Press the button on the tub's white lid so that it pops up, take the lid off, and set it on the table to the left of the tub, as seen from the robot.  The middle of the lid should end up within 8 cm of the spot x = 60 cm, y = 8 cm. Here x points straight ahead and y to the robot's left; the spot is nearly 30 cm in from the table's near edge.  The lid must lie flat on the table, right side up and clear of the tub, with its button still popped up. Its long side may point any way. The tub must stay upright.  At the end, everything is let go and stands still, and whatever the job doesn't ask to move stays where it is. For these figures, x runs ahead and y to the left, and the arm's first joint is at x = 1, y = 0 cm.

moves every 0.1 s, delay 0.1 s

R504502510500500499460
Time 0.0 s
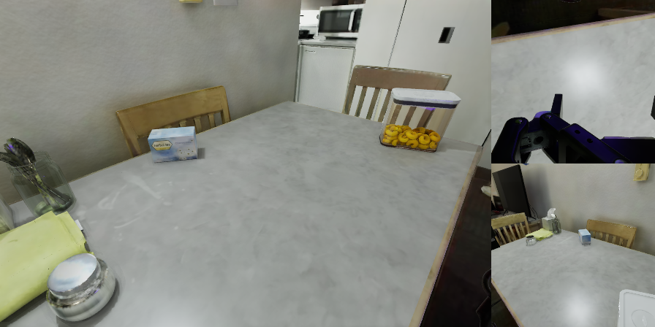C531 R593510337473596491424473441088e667425239

R507504519501500498460
R514508538501500497460
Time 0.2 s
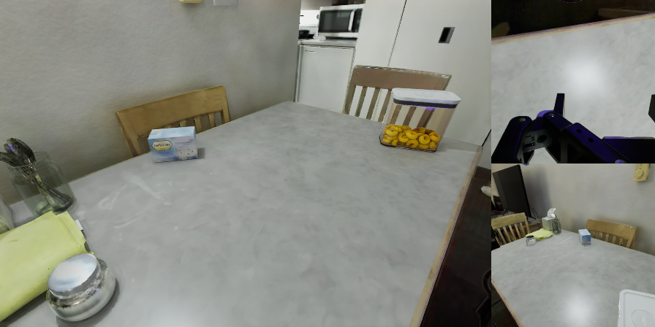C531 R594510338473596491423473442079e667424239

R520510554502499495460
R527514570502499493460
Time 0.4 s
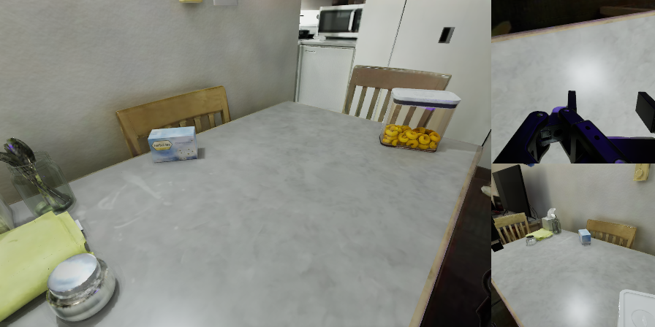C531 R595511342473596492423473442059e665423242

R531517581502498492460
R532520587502498490460
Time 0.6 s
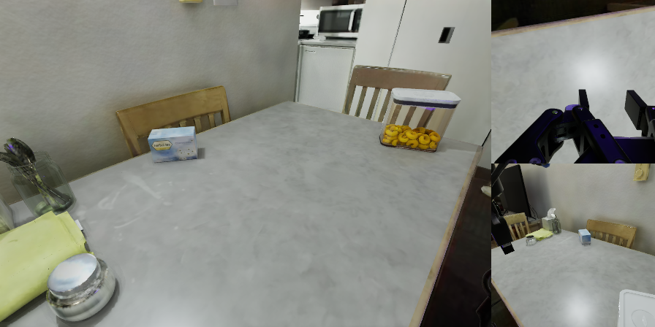C531 R599513350474596493422475442039e661420248

R533521590502498489466
R531523591502498489477
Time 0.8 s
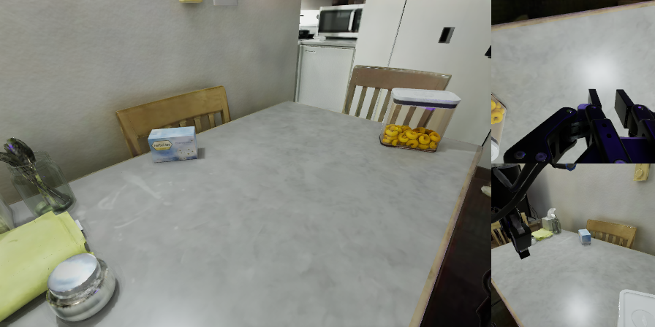C531 R604516362477597494422478442018e655417256

R530523591502498489487
R528525591502498490500
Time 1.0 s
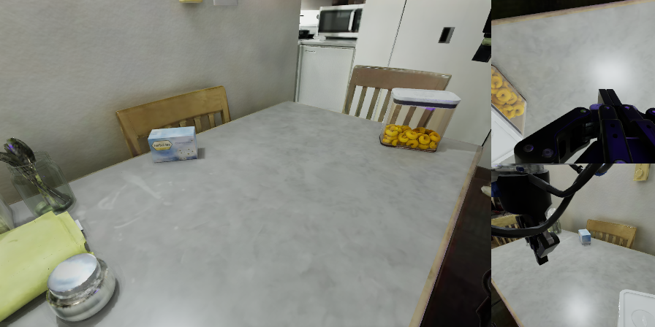C531 R609519374482598496421483441002e648416266

R526526590502498491500
R526529590502498492500
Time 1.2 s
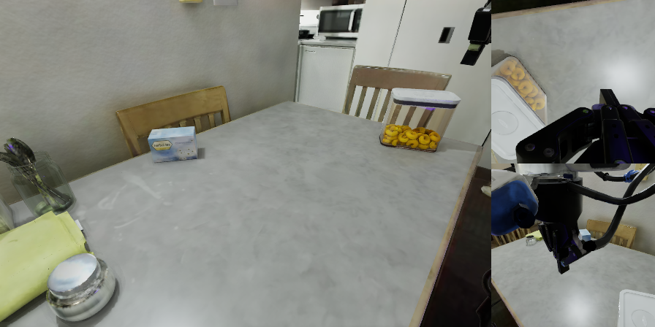C531 R614523385487599497420487441000e641416276

R526531590502498492500
R525532583502498492500
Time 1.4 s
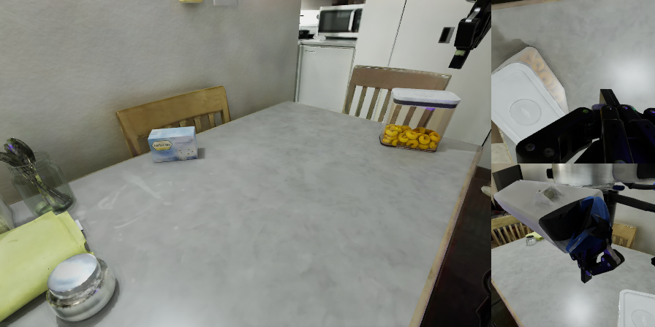C531 R618527397490599498420491441000e633419286

R524532576502498493500
R519529563501498494500
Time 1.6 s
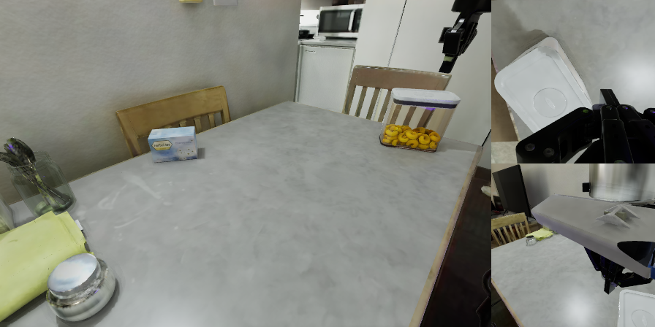C531 R622531407494600499420495440000e626423296

R514526552501498496500
R508520540501498498500
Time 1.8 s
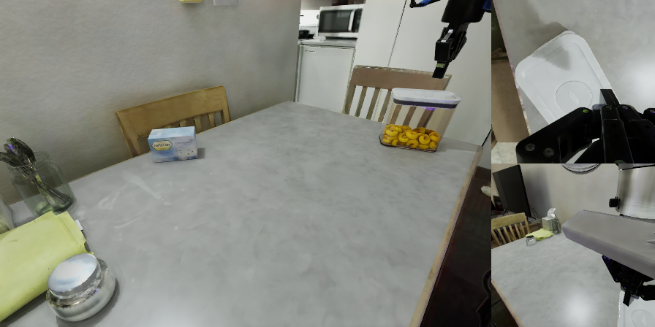C531 R625536415498600499420498440000e621428303

R504514530
R501507521
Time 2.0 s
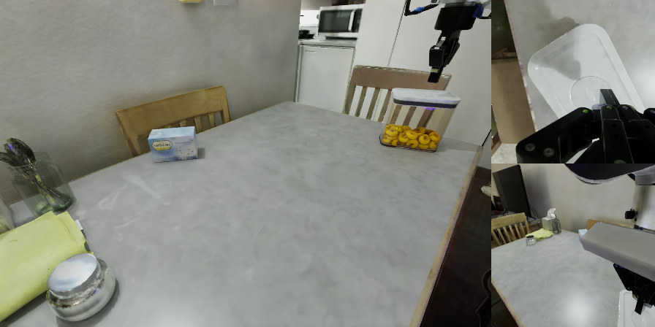C531 R627540420500600499420500440000e619431308

R499501514
R498498510
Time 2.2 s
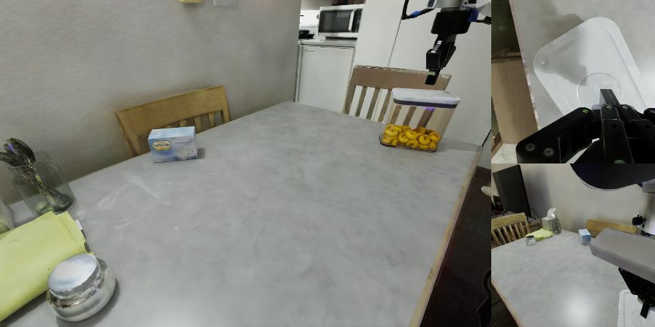C531 R627541422501600499420500440000e618433311

R497497507
R497497506
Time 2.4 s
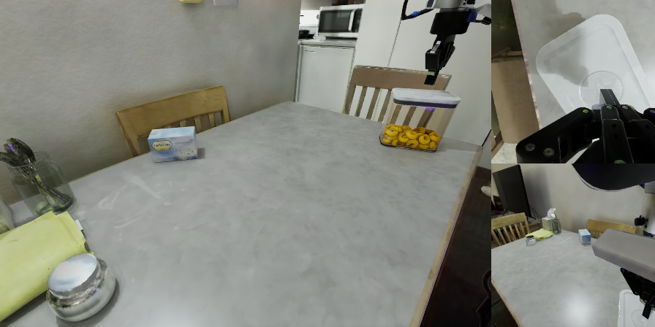C531 R628541423501600500420501439000e618433311

R498498505
R499499504
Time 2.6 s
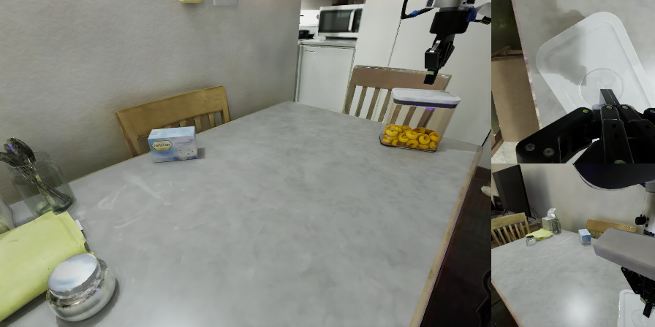C531 R627541424500600500421500439000e618433311

R499500502
hold
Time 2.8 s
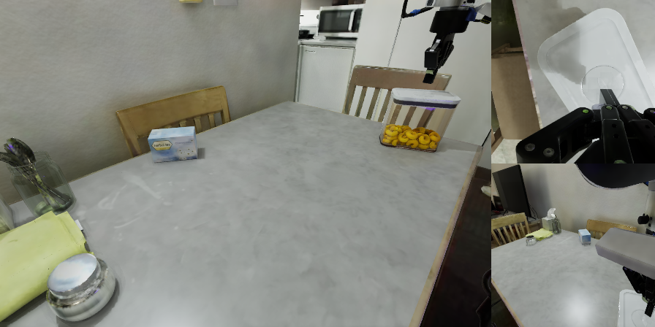C531 R627541424499600501421500439000e618434312

hold
hold
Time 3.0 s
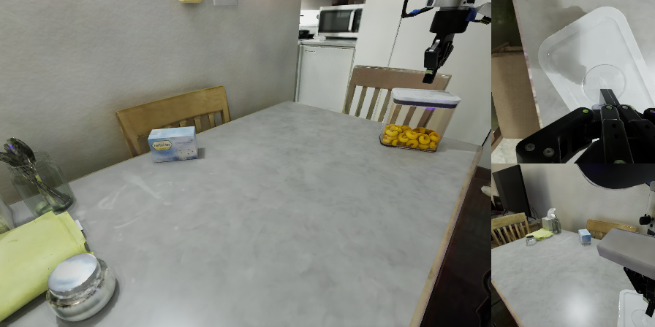C531 R627541425499600501421499439000e618434312

hold
hold
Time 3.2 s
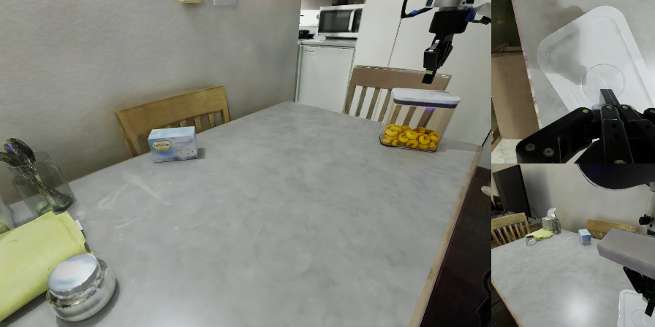C531 R627541425499600500421499439000e618434312

hold
hold
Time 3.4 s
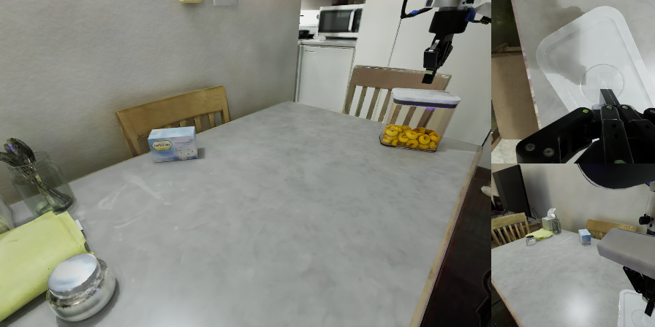C531 R627541424499600500421499439000e618434312

R501506498
R500512497
R500518497
R500521497
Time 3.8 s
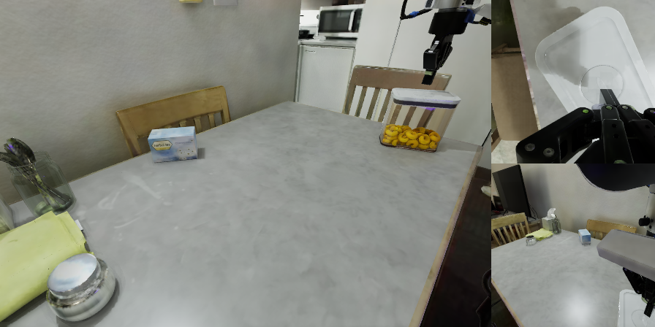C531 R627542424499600499421499439000e618434312

R501522498
R501521499
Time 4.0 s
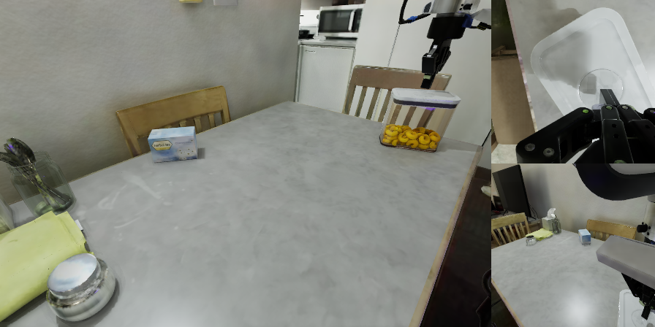C531 R626545424499600498421498439000e617435313

R502518500
R501516500
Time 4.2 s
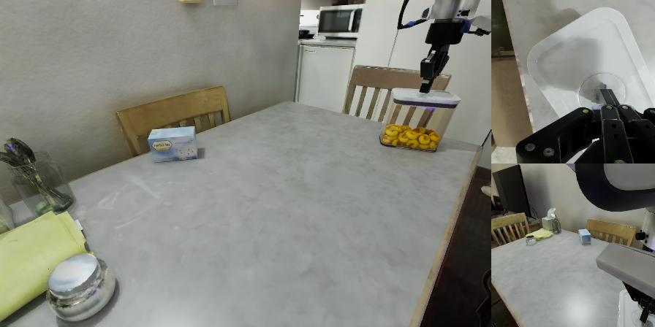C531 R626548423499600498421498439000e617436314

R501514500
R501515499
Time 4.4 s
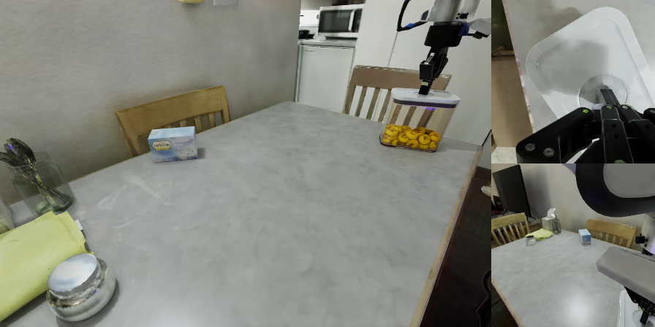C531 R626549424499600498421498439000e617437315

R501517499
R502519499
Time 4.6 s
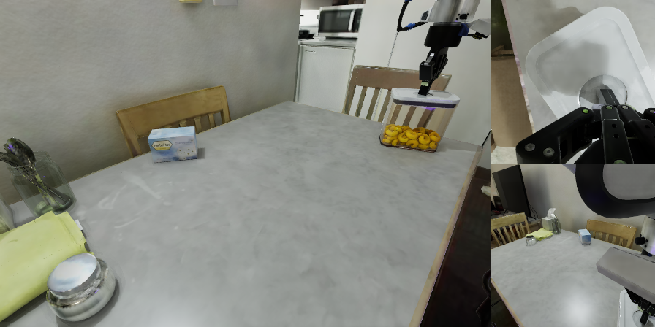C531 R626549424498600498421498439000e617437315

R502520499
R502520499
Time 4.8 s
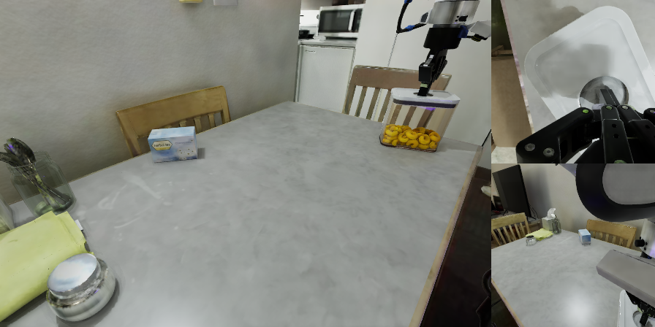C531 R626550424498600498421498439000e617437315

R502520498
R502521498
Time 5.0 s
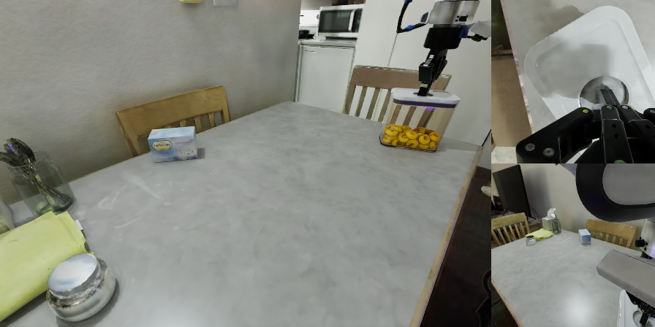C531 R626550424498600498421497439000e617437315

R502506498
R502492498
R502484498502500498540
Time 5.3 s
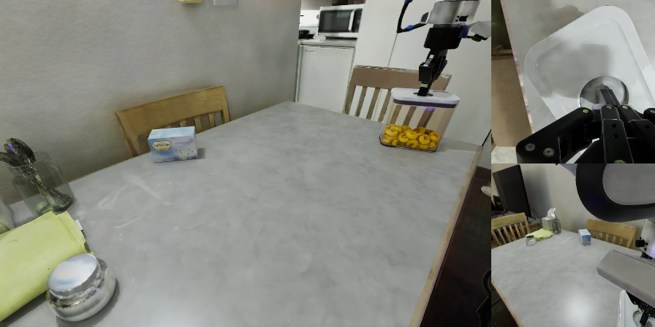C531 R626550424498600498421497439000e617437315

R502476498502500498540
R503479496501500498540
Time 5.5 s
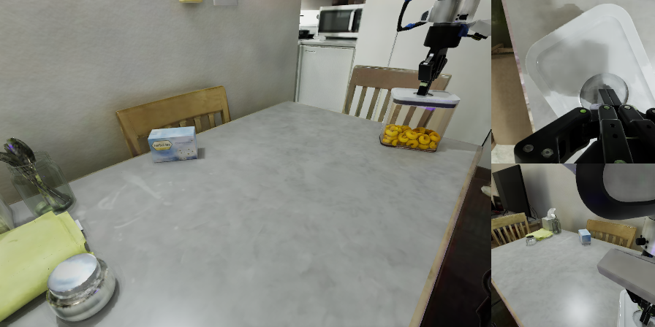C531 R626548425497600499421498439009e617436315

R504485494500501497540
R505493493500501497540
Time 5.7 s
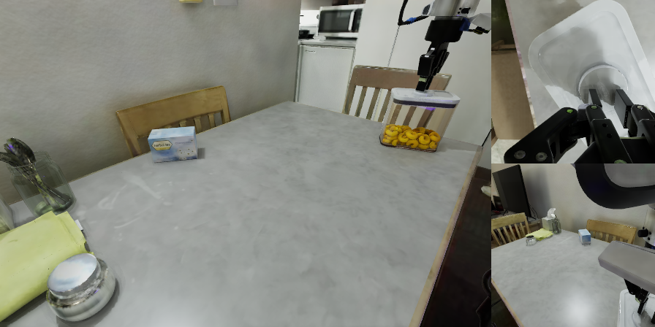C531 R626546425497600500421498439023e618436314

R505497493500501497538
R505502493500501497528
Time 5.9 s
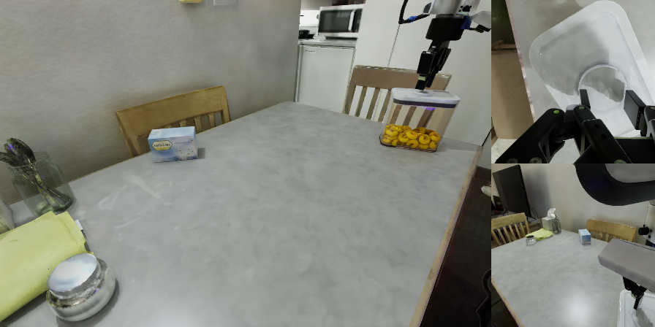C531 R626545425497600500421497439046e618435313

R505506493500501497519
R505509493500501497509
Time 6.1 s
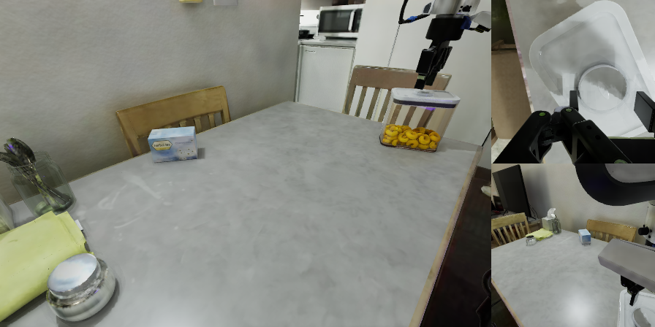C531 R626545425497600500421497439061e618435313

R504511494500501497500
R504510496501501497500
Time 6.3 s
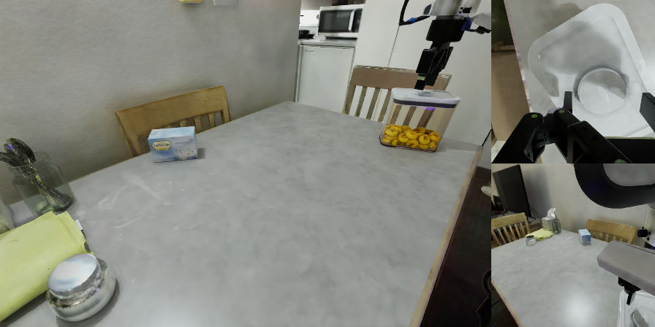C531 R626546424497600499421497439070e618435314

R503508498501500497500
R502506499502500497500
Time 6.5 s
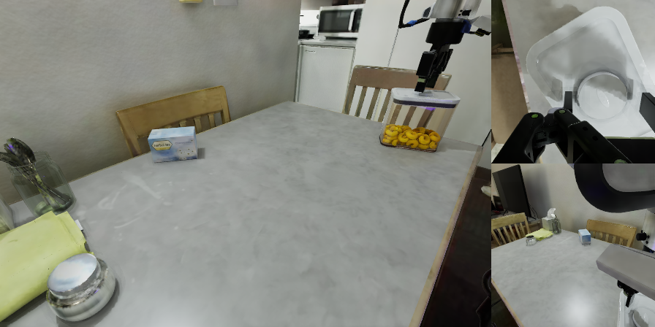C531 R626547424497600499421497439070e618436314

R502504499502500497500
R503502499502501497500
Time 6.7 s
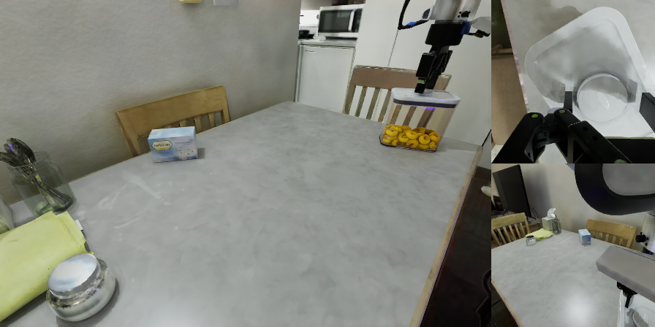C531 R626548424497600498421497439070e617436314

R503502499502501497500
R503501499502501497500
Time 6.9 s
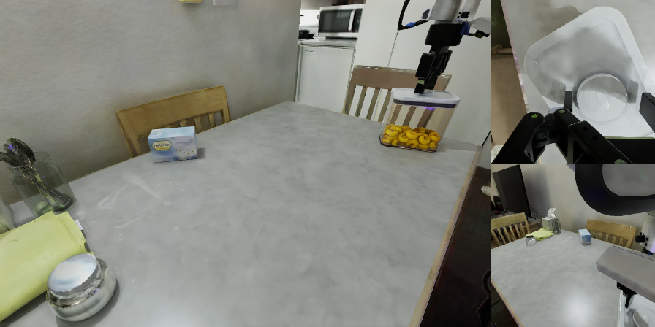C531 R626548424497600498421497439070e617436314

R503501499
R501501498
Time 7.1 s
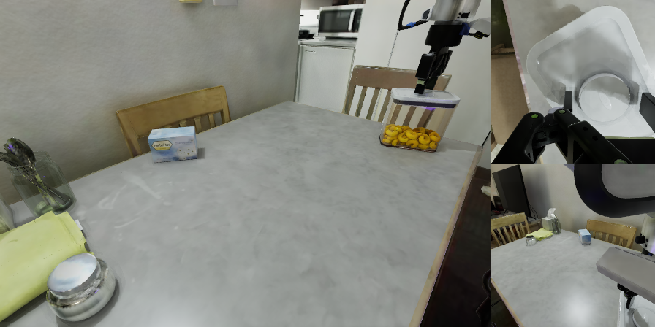C531 R626548424498600499421498439070e617436314

R500499497
R500498498
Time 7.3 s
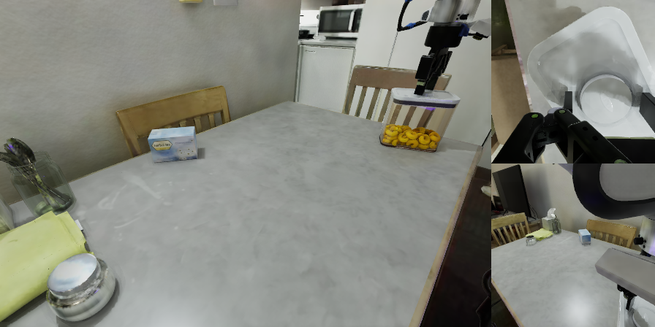C531 R627549424500600500421500439070e617436314

R501497498
R501497498
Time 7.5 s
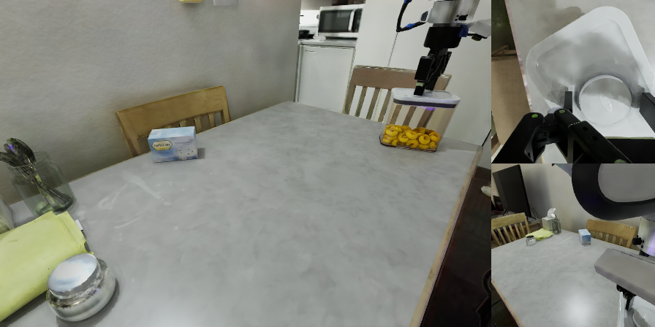C531 R627549424500600500421500439070e617436314

R501497498
R501497498
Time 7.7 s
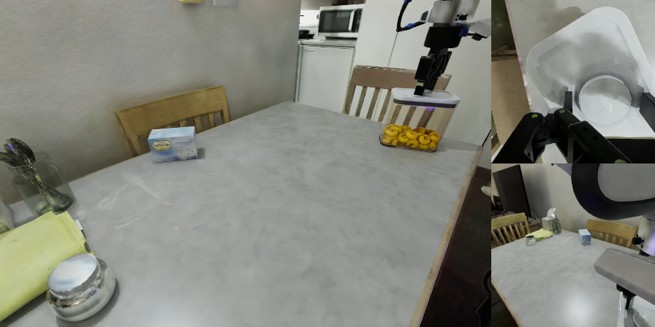C531 R627549424500600500421500439070e617436314

R501498499
hold
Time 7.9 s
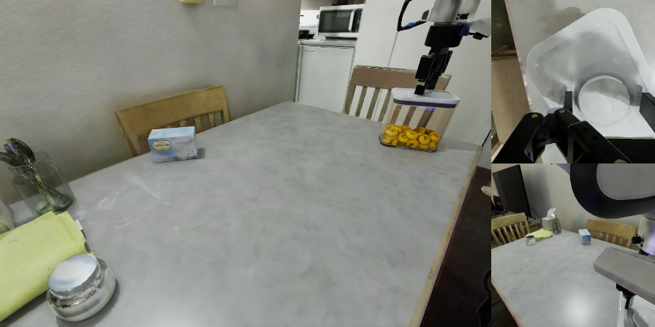C531 R627549424500600500420500439070e617436314

hold
hold
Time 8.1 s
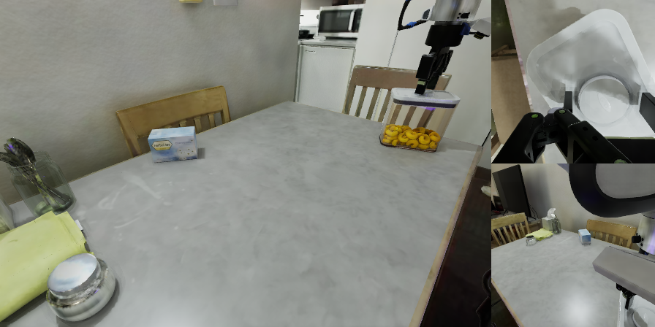C531 R627548423500600500420500439070e617435313

hold
R500501500500499500487
R500501500500499500487
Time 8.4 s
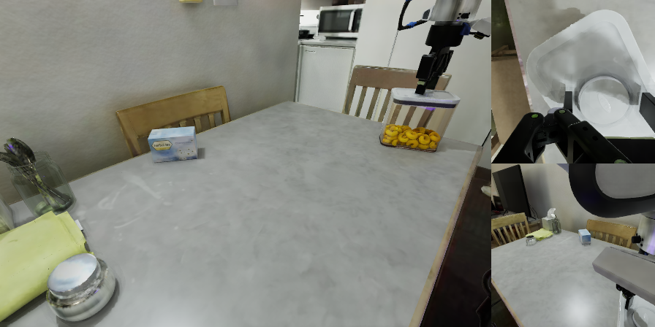C531 R627548423500600500420500440068e617435313

R500501500500499500460
R500500501500499500460
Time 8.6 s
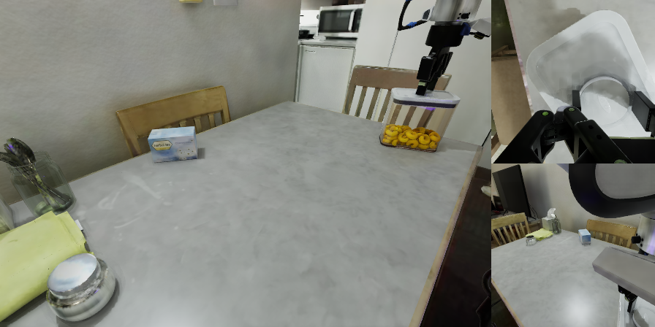C531 R627548423500600500420500440056e617435313

R500500501500499500460
R499500501500499501460
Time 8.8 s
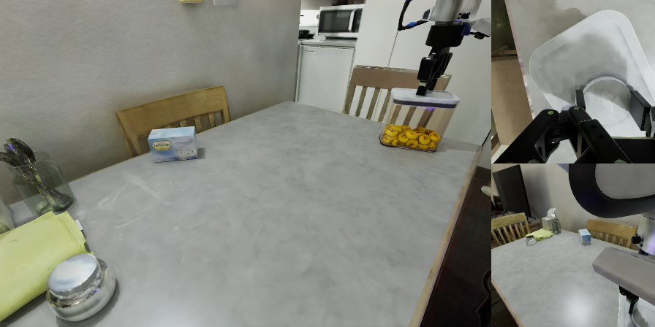C531 R627548423500600500420500439049e617435313

R499495501500499501460
R499491501500500501460
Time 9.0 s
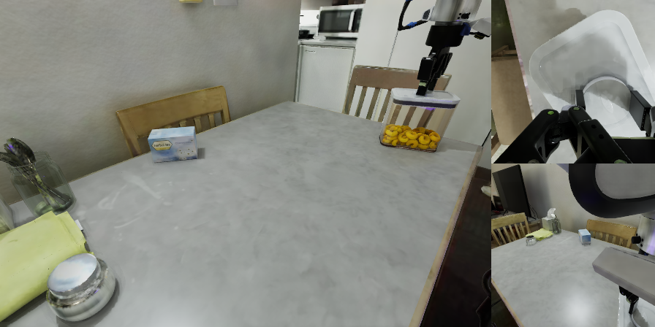C531 R627548423500600500421500439049e617435313

R499480501
R499470501
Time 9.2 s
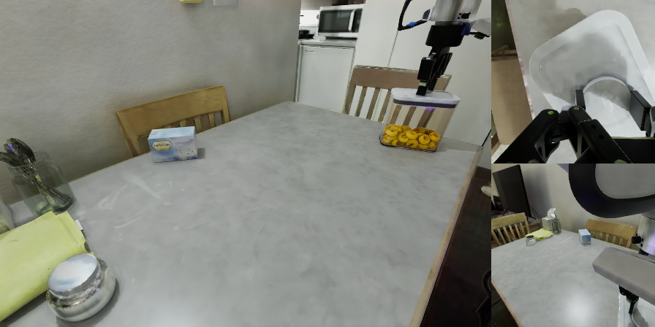C531 R627548423500600500421500439049e617435313

R499463500
R499461499
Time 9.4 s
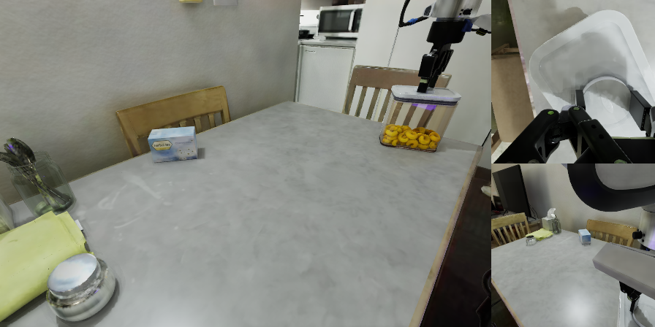C531 R627546424500600501421500439049e618435313

R499470499
R498481499
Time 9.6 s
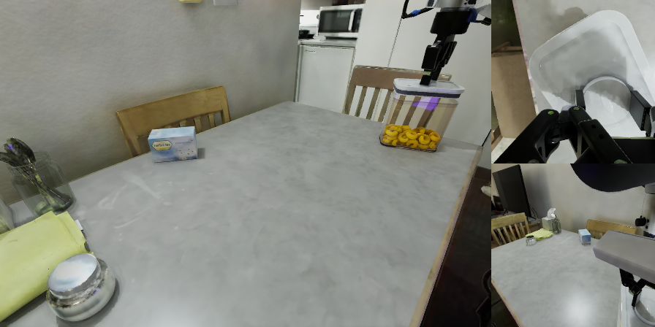C531 R627540424499600501421500438049e619433311

R498490499
R498495500
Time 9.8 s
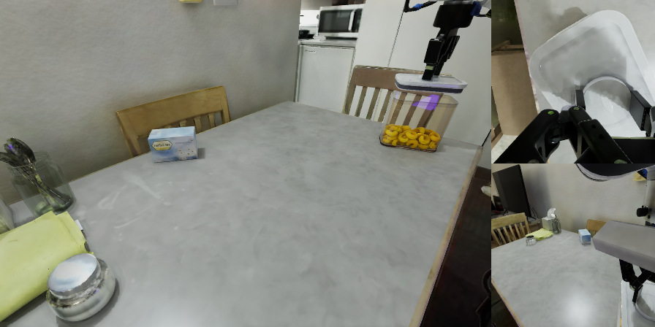C531 R627538424499600502422500438049e620432310

R498496500
R499495501
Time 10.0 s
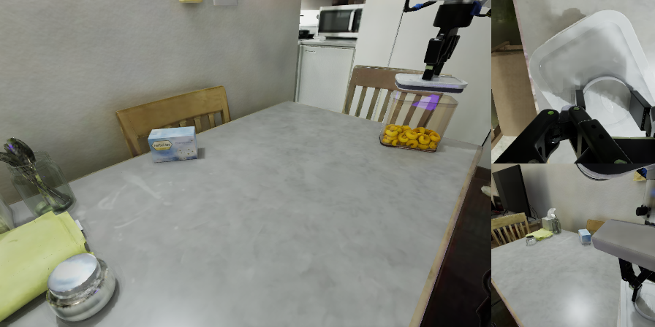C531 R627538423499600501421500438049e620432309

R500496502
R501498502
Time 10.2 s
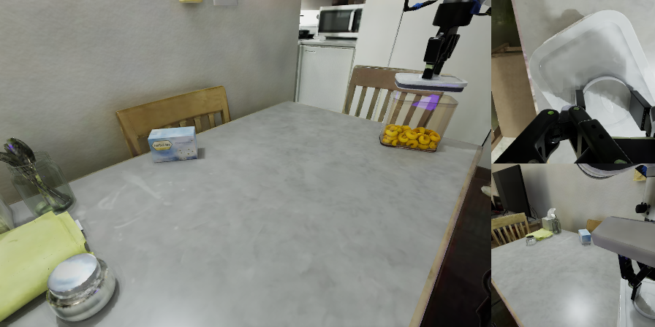C531 R627537423499600500421499439049e620432309

R501500502
R501501501
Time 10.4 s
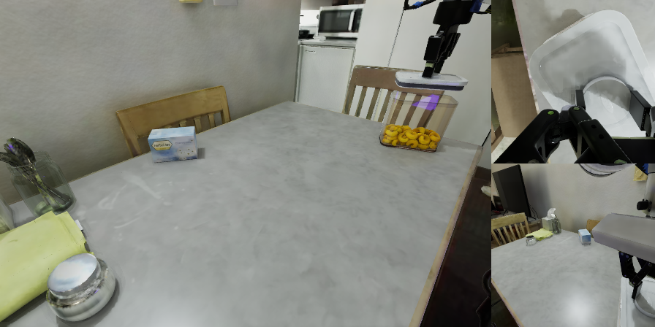C531 R627536423499600500420499439049e620432309

R500502501
R500502501
R500502501
R500502501
hold
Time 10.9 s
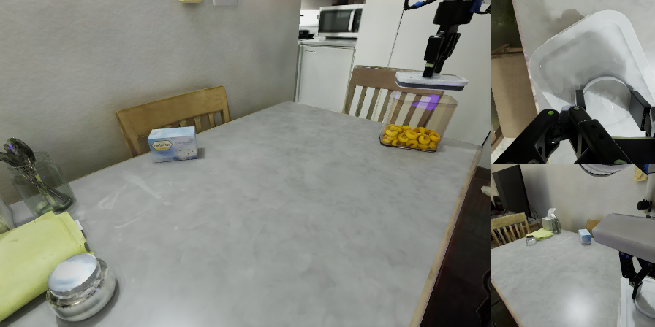C531 R627536423499600500420499439049e620432309

hold
hold
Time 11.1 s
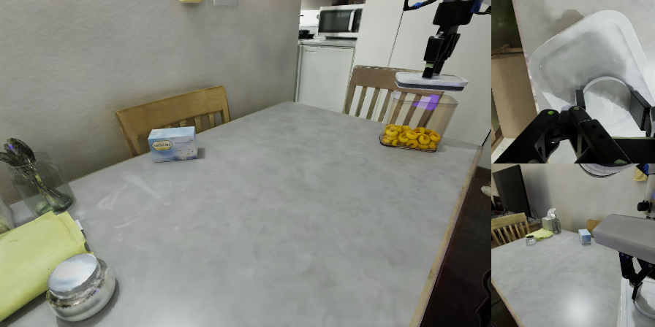C531 R627537423499600500420499439049e620432310

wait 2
R492499495
R484499490
R469498479
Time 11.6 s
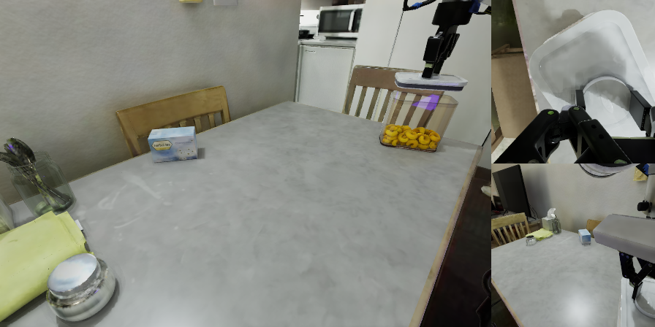C531 R626537423499600500420500439049e619432310

R457497469
R443496456
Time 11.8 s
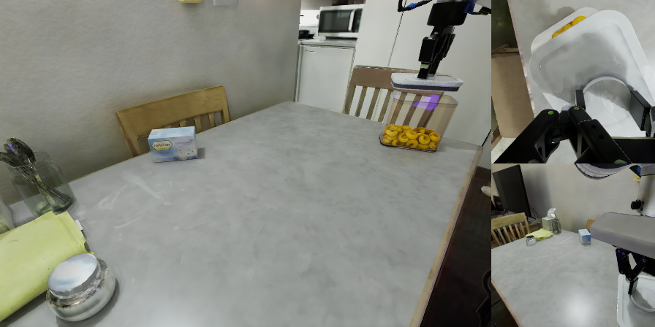C531 R622537422501600499420500439049e618432309

R434495448
R429496443
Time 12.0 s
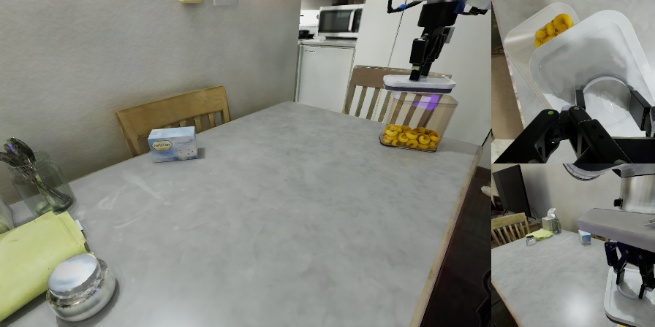C531 R613537417502600499420501439049e616430305

R428498440502499503490
R429500439502499503490
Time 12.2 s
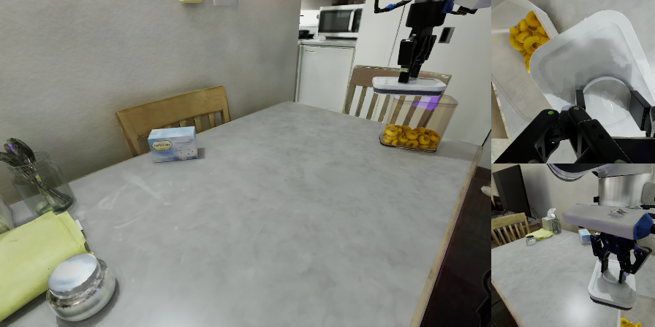C531 R602537411502600499420501439049e616427301

R431502440502500503490
R432504441502500503490
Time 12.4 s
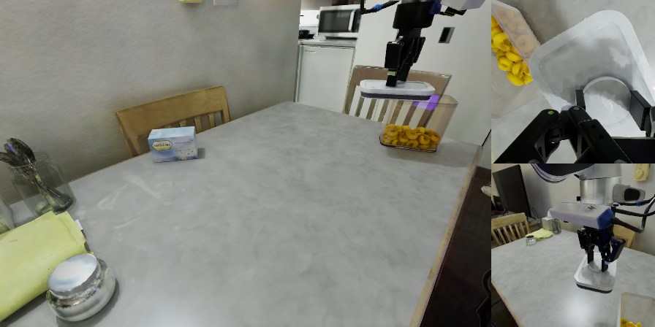C531 R590537403502600499421501439049e615425296

R433506442501500503490
R433508443501500503490
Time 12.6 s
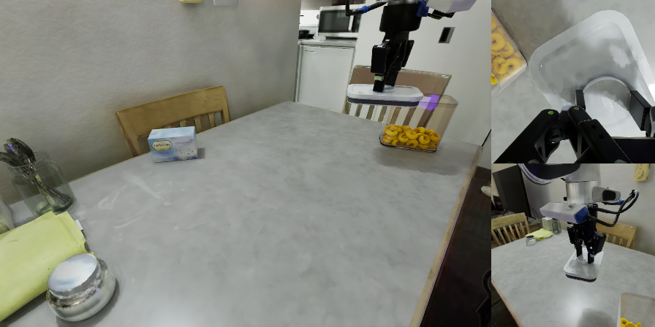C531 R581538397502600499421501439049e615424294

R434511445
R435514446
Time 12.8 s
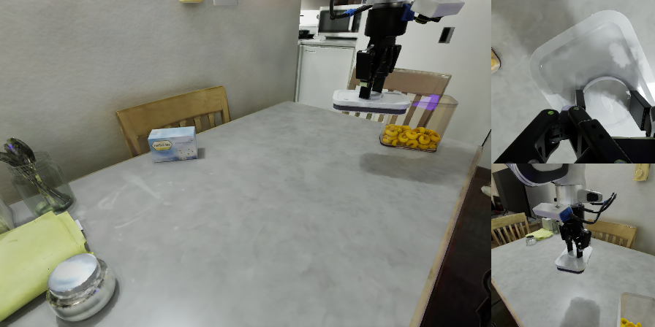C531 R567540387501600499421500439049e613424291

R436517447
R437522449
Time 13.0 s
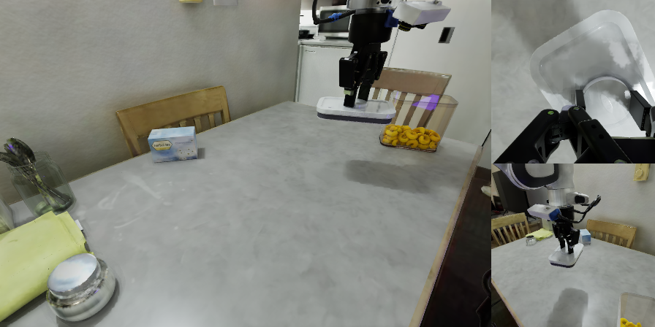C531 R556542380501600499421500439049e611424289

R438527452
R439537456
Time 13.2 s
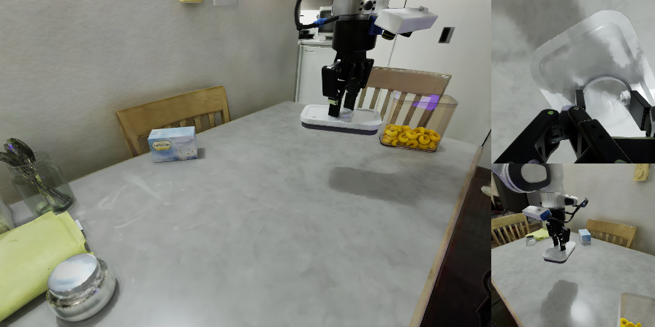C531 R546544372500600499421500439049e609424287

R440544458
R446549464
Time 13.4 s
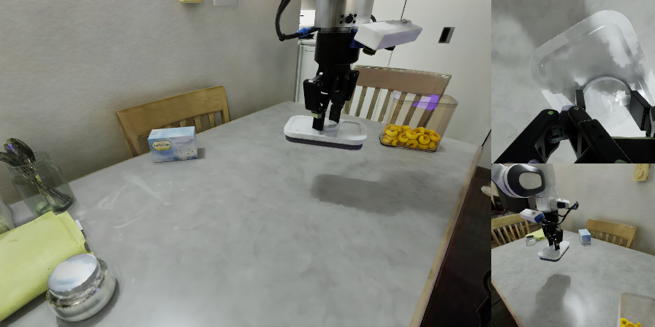C531 R537549365501600500421500438049e605426287

R451551470
R460550479
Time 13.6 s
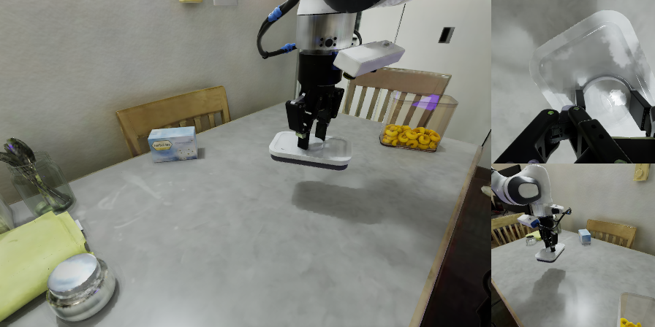C531 R529556358502600500422501438049e599428287

R468549485
R477543491499502502490
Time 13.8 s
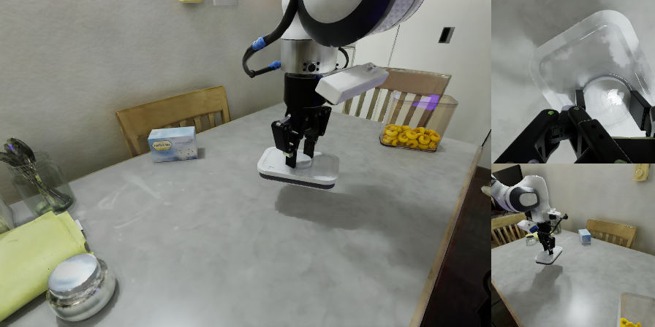C531 R523564355502600501422502438049e594432288

R482538494499502503490
R487531496499502503490
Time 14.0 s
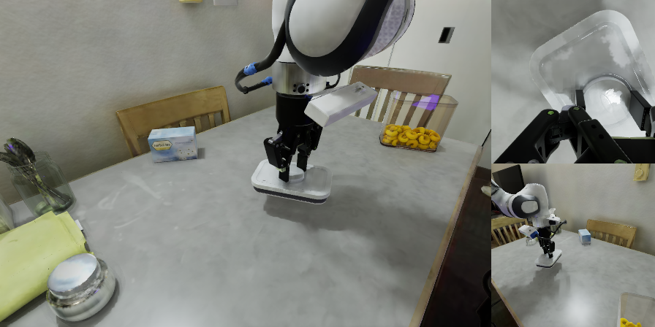C531 R521571353502600501422502438049e590435289

R489526497499502503490
R492520497499502503490
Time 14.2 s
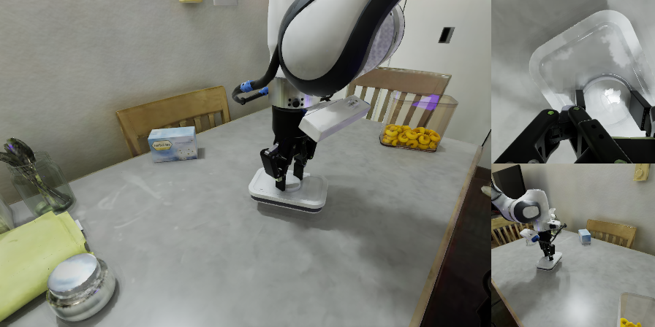C531 R519575353502600501422502438049e587438290

R493516497499502503490
R494512497499501503490
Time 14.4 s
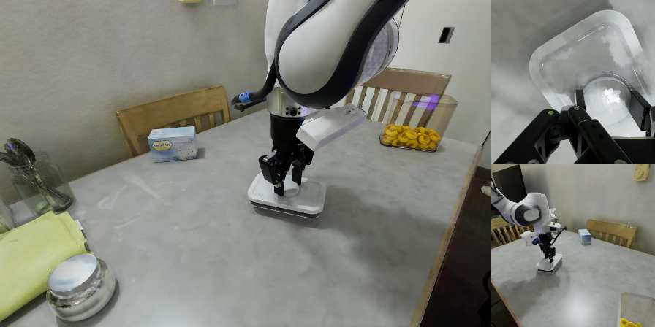C531 R519578353503600501422503438049e586439290

R495509497499501503490
R495506497499502503490
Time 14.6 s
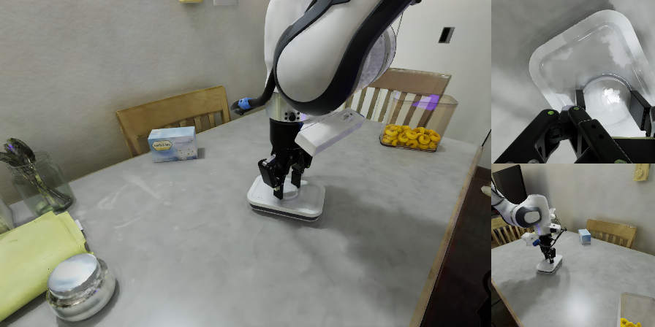C531 R519580353503600501422503438049e585441291

R496506497499502503490
R496506497499502503490
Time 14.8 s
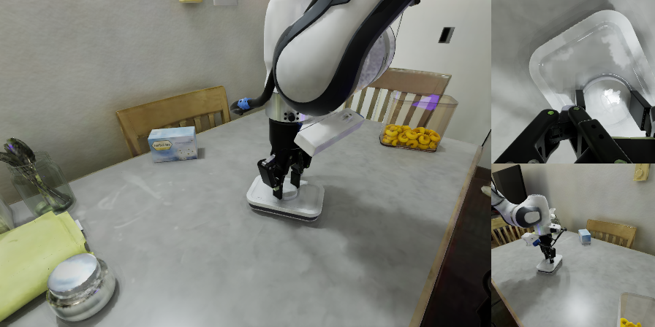C531 R518580353502600502422503438049e584441291

R496506497499502503490
R497506496498502503490
R497506496498501503490
R498505497
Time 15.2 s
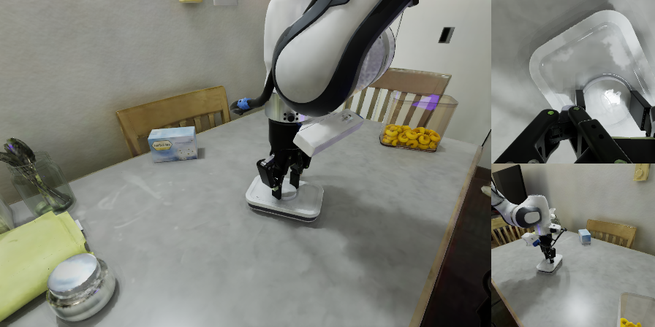C531 R518580353502600501421502439049e584441291

R500504497
R500504497
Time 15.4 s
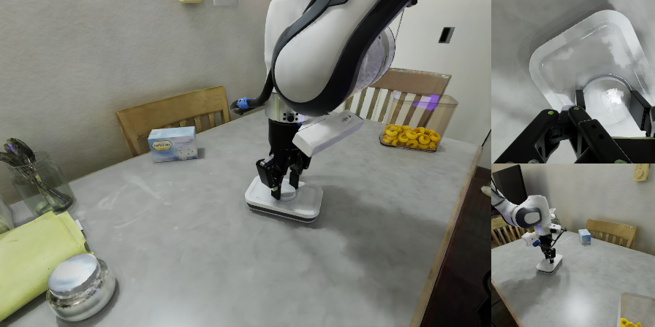C531 R517580353501600501420501440049e584441291

R500504497
R500504497
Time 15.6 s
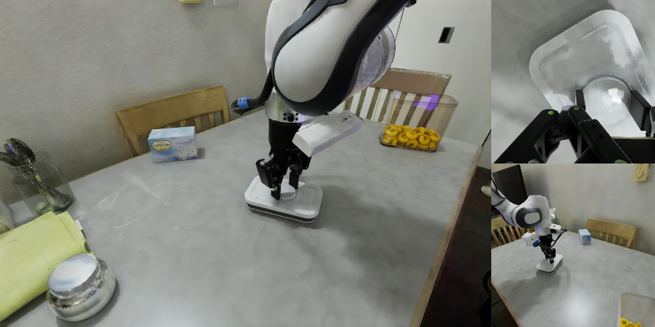C531 R517580353500600501420501440049e584441291

R500504497500499501539
R500503497500499501539
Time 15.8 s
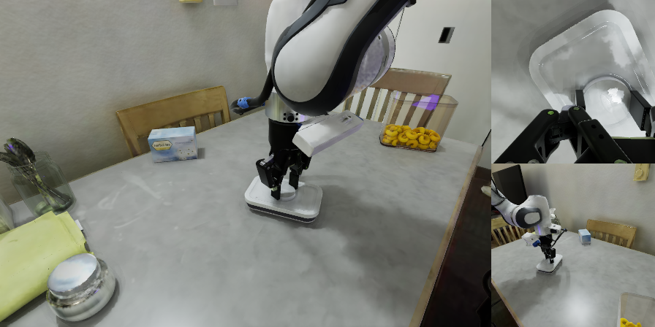C531 R517580353500600501420501440049e584441291

R500502497500499501539
R502500498499499500530
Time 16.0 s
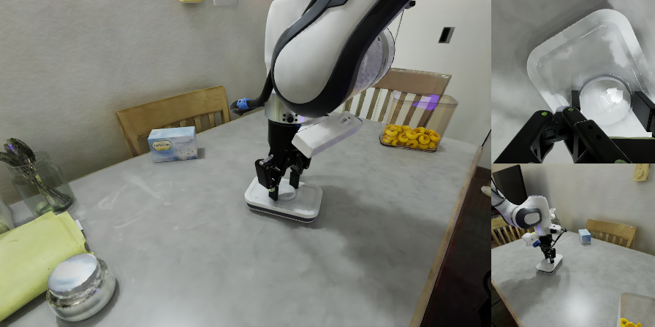C531 R517581353500600501420500440063e584441291

R503488500499499500520
R503478501500500500511
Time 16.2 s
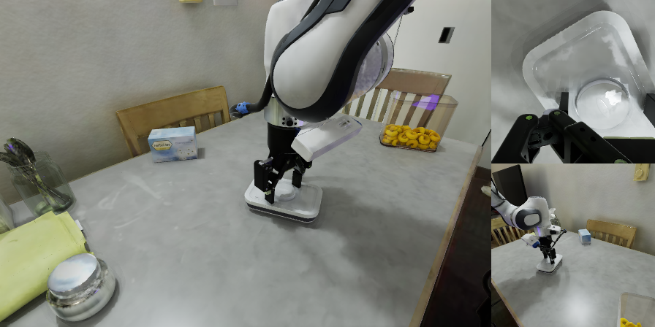C531 R516582352500600500420500439081e584442291

R503460501
R504444500
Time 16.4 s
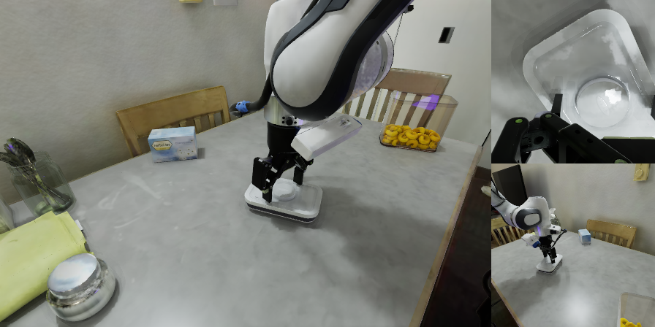C531 R516581352499600501420500439088e584441291

R507434499
R510430498
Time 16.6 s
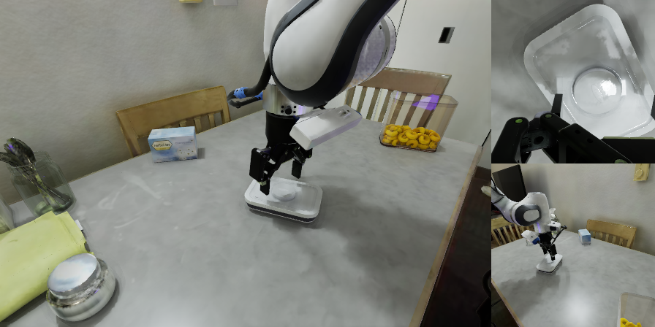C531 R515575353498600501420498440088e586439290

R512440497500499497500
R513452497500499497500
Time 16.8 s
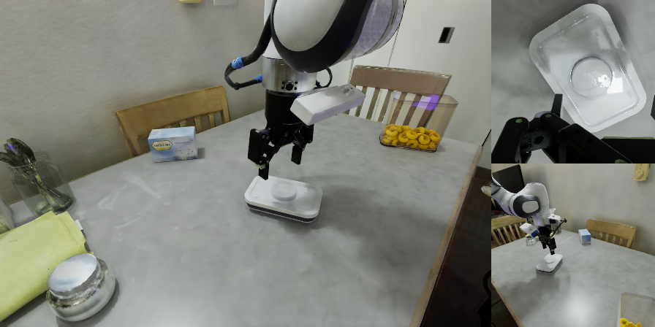C531 R514566353496600500421497439088e590435289

R513470497501500496500
R514482497501500496500
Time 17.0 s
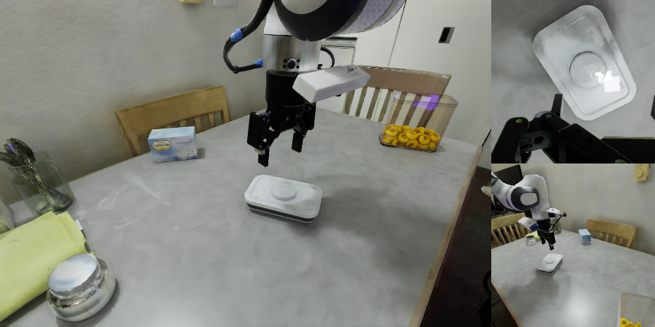C531 R514560353496600499421496439088e593433287

R514490497501500495500
R514492497501500495500
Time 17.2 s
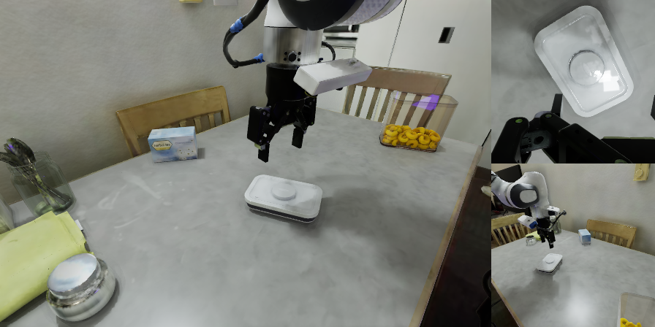C531 R514558353496600499421496439088e594432287

R514492498501500495500
R513492498501501496500
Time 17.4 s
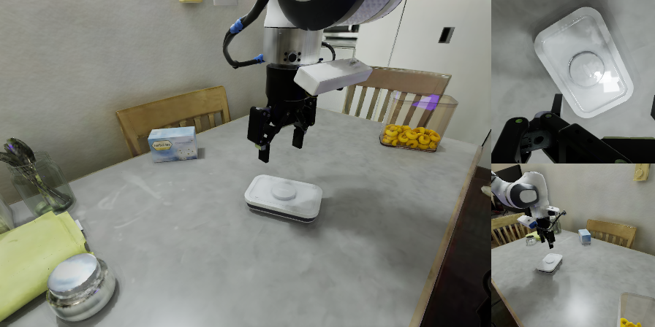C531 R514558353497600499421497439088e594432287

R511491498501501497500
R508492498
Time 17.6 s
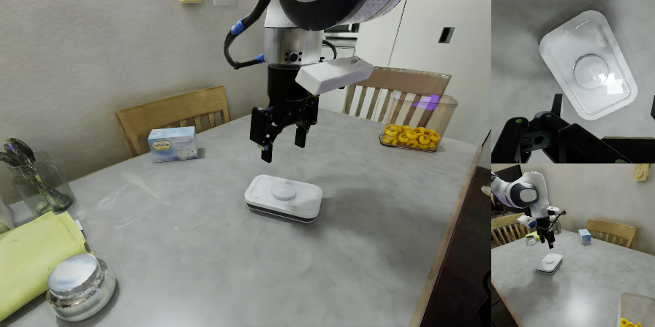C531 R515558353498600500421498439088e594432287

R505494498
R503497498
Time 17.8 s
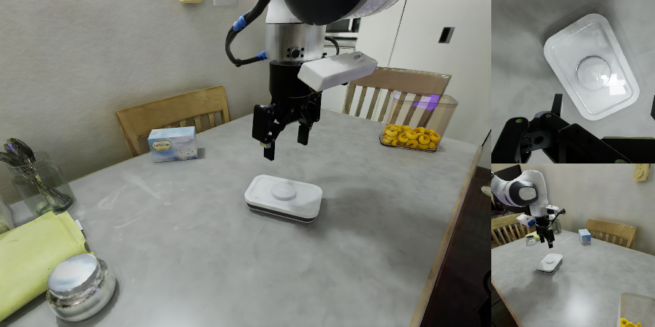C531 R517557353500600500421500439088e595431286

hold
hold
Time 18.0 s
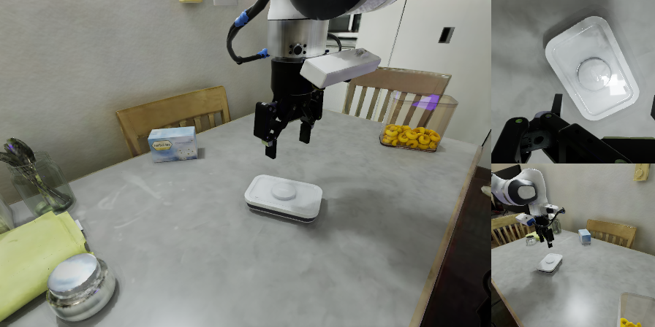C531 R517556352500600500421500439088e596430286

R499502501
R498502501
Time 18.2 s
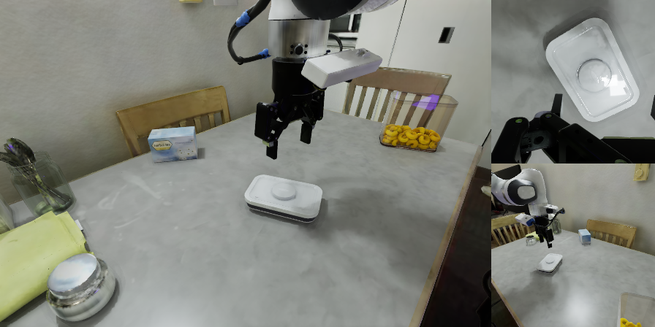C531 R518556352500600500421500439088e596430285

R498501501
R498501501
R498501501
R498501502
R498501502
R498501502
R498501502
R498501502
R498501502
R498501502
R498501502
R498501502
R498501501
R498501501
R499501501
hold
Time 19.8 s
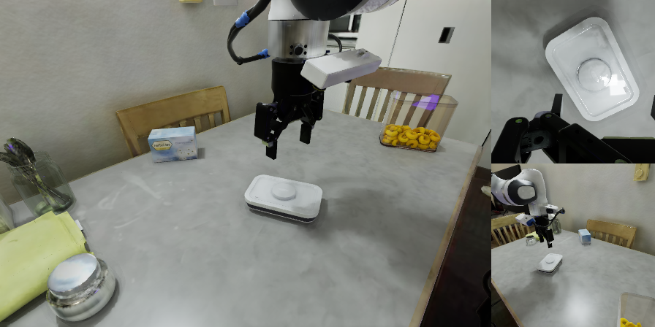C531 R518556352500600500421500439088e596430285

hold
hold
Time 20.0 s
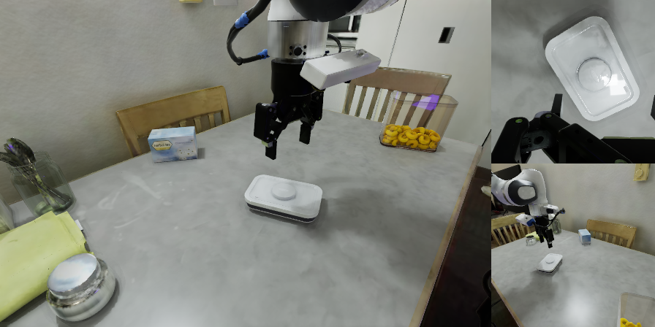C531 R517556352500600500421500439088e595430286

hold
hold
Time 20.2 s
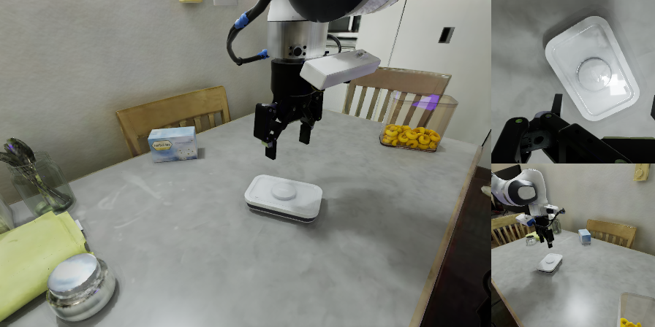C531 R517556352500600500421500439088e595430286

hold
hold
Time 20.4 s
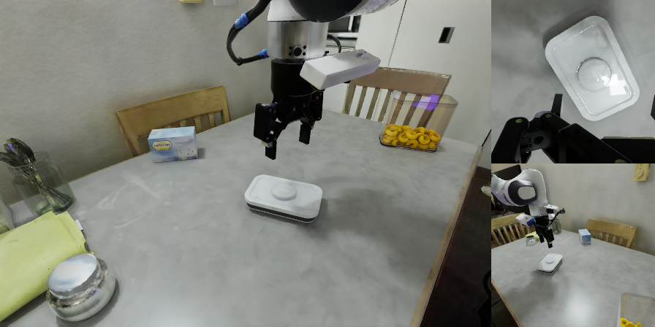C531 R517556352500600500421500439088e595430286

done
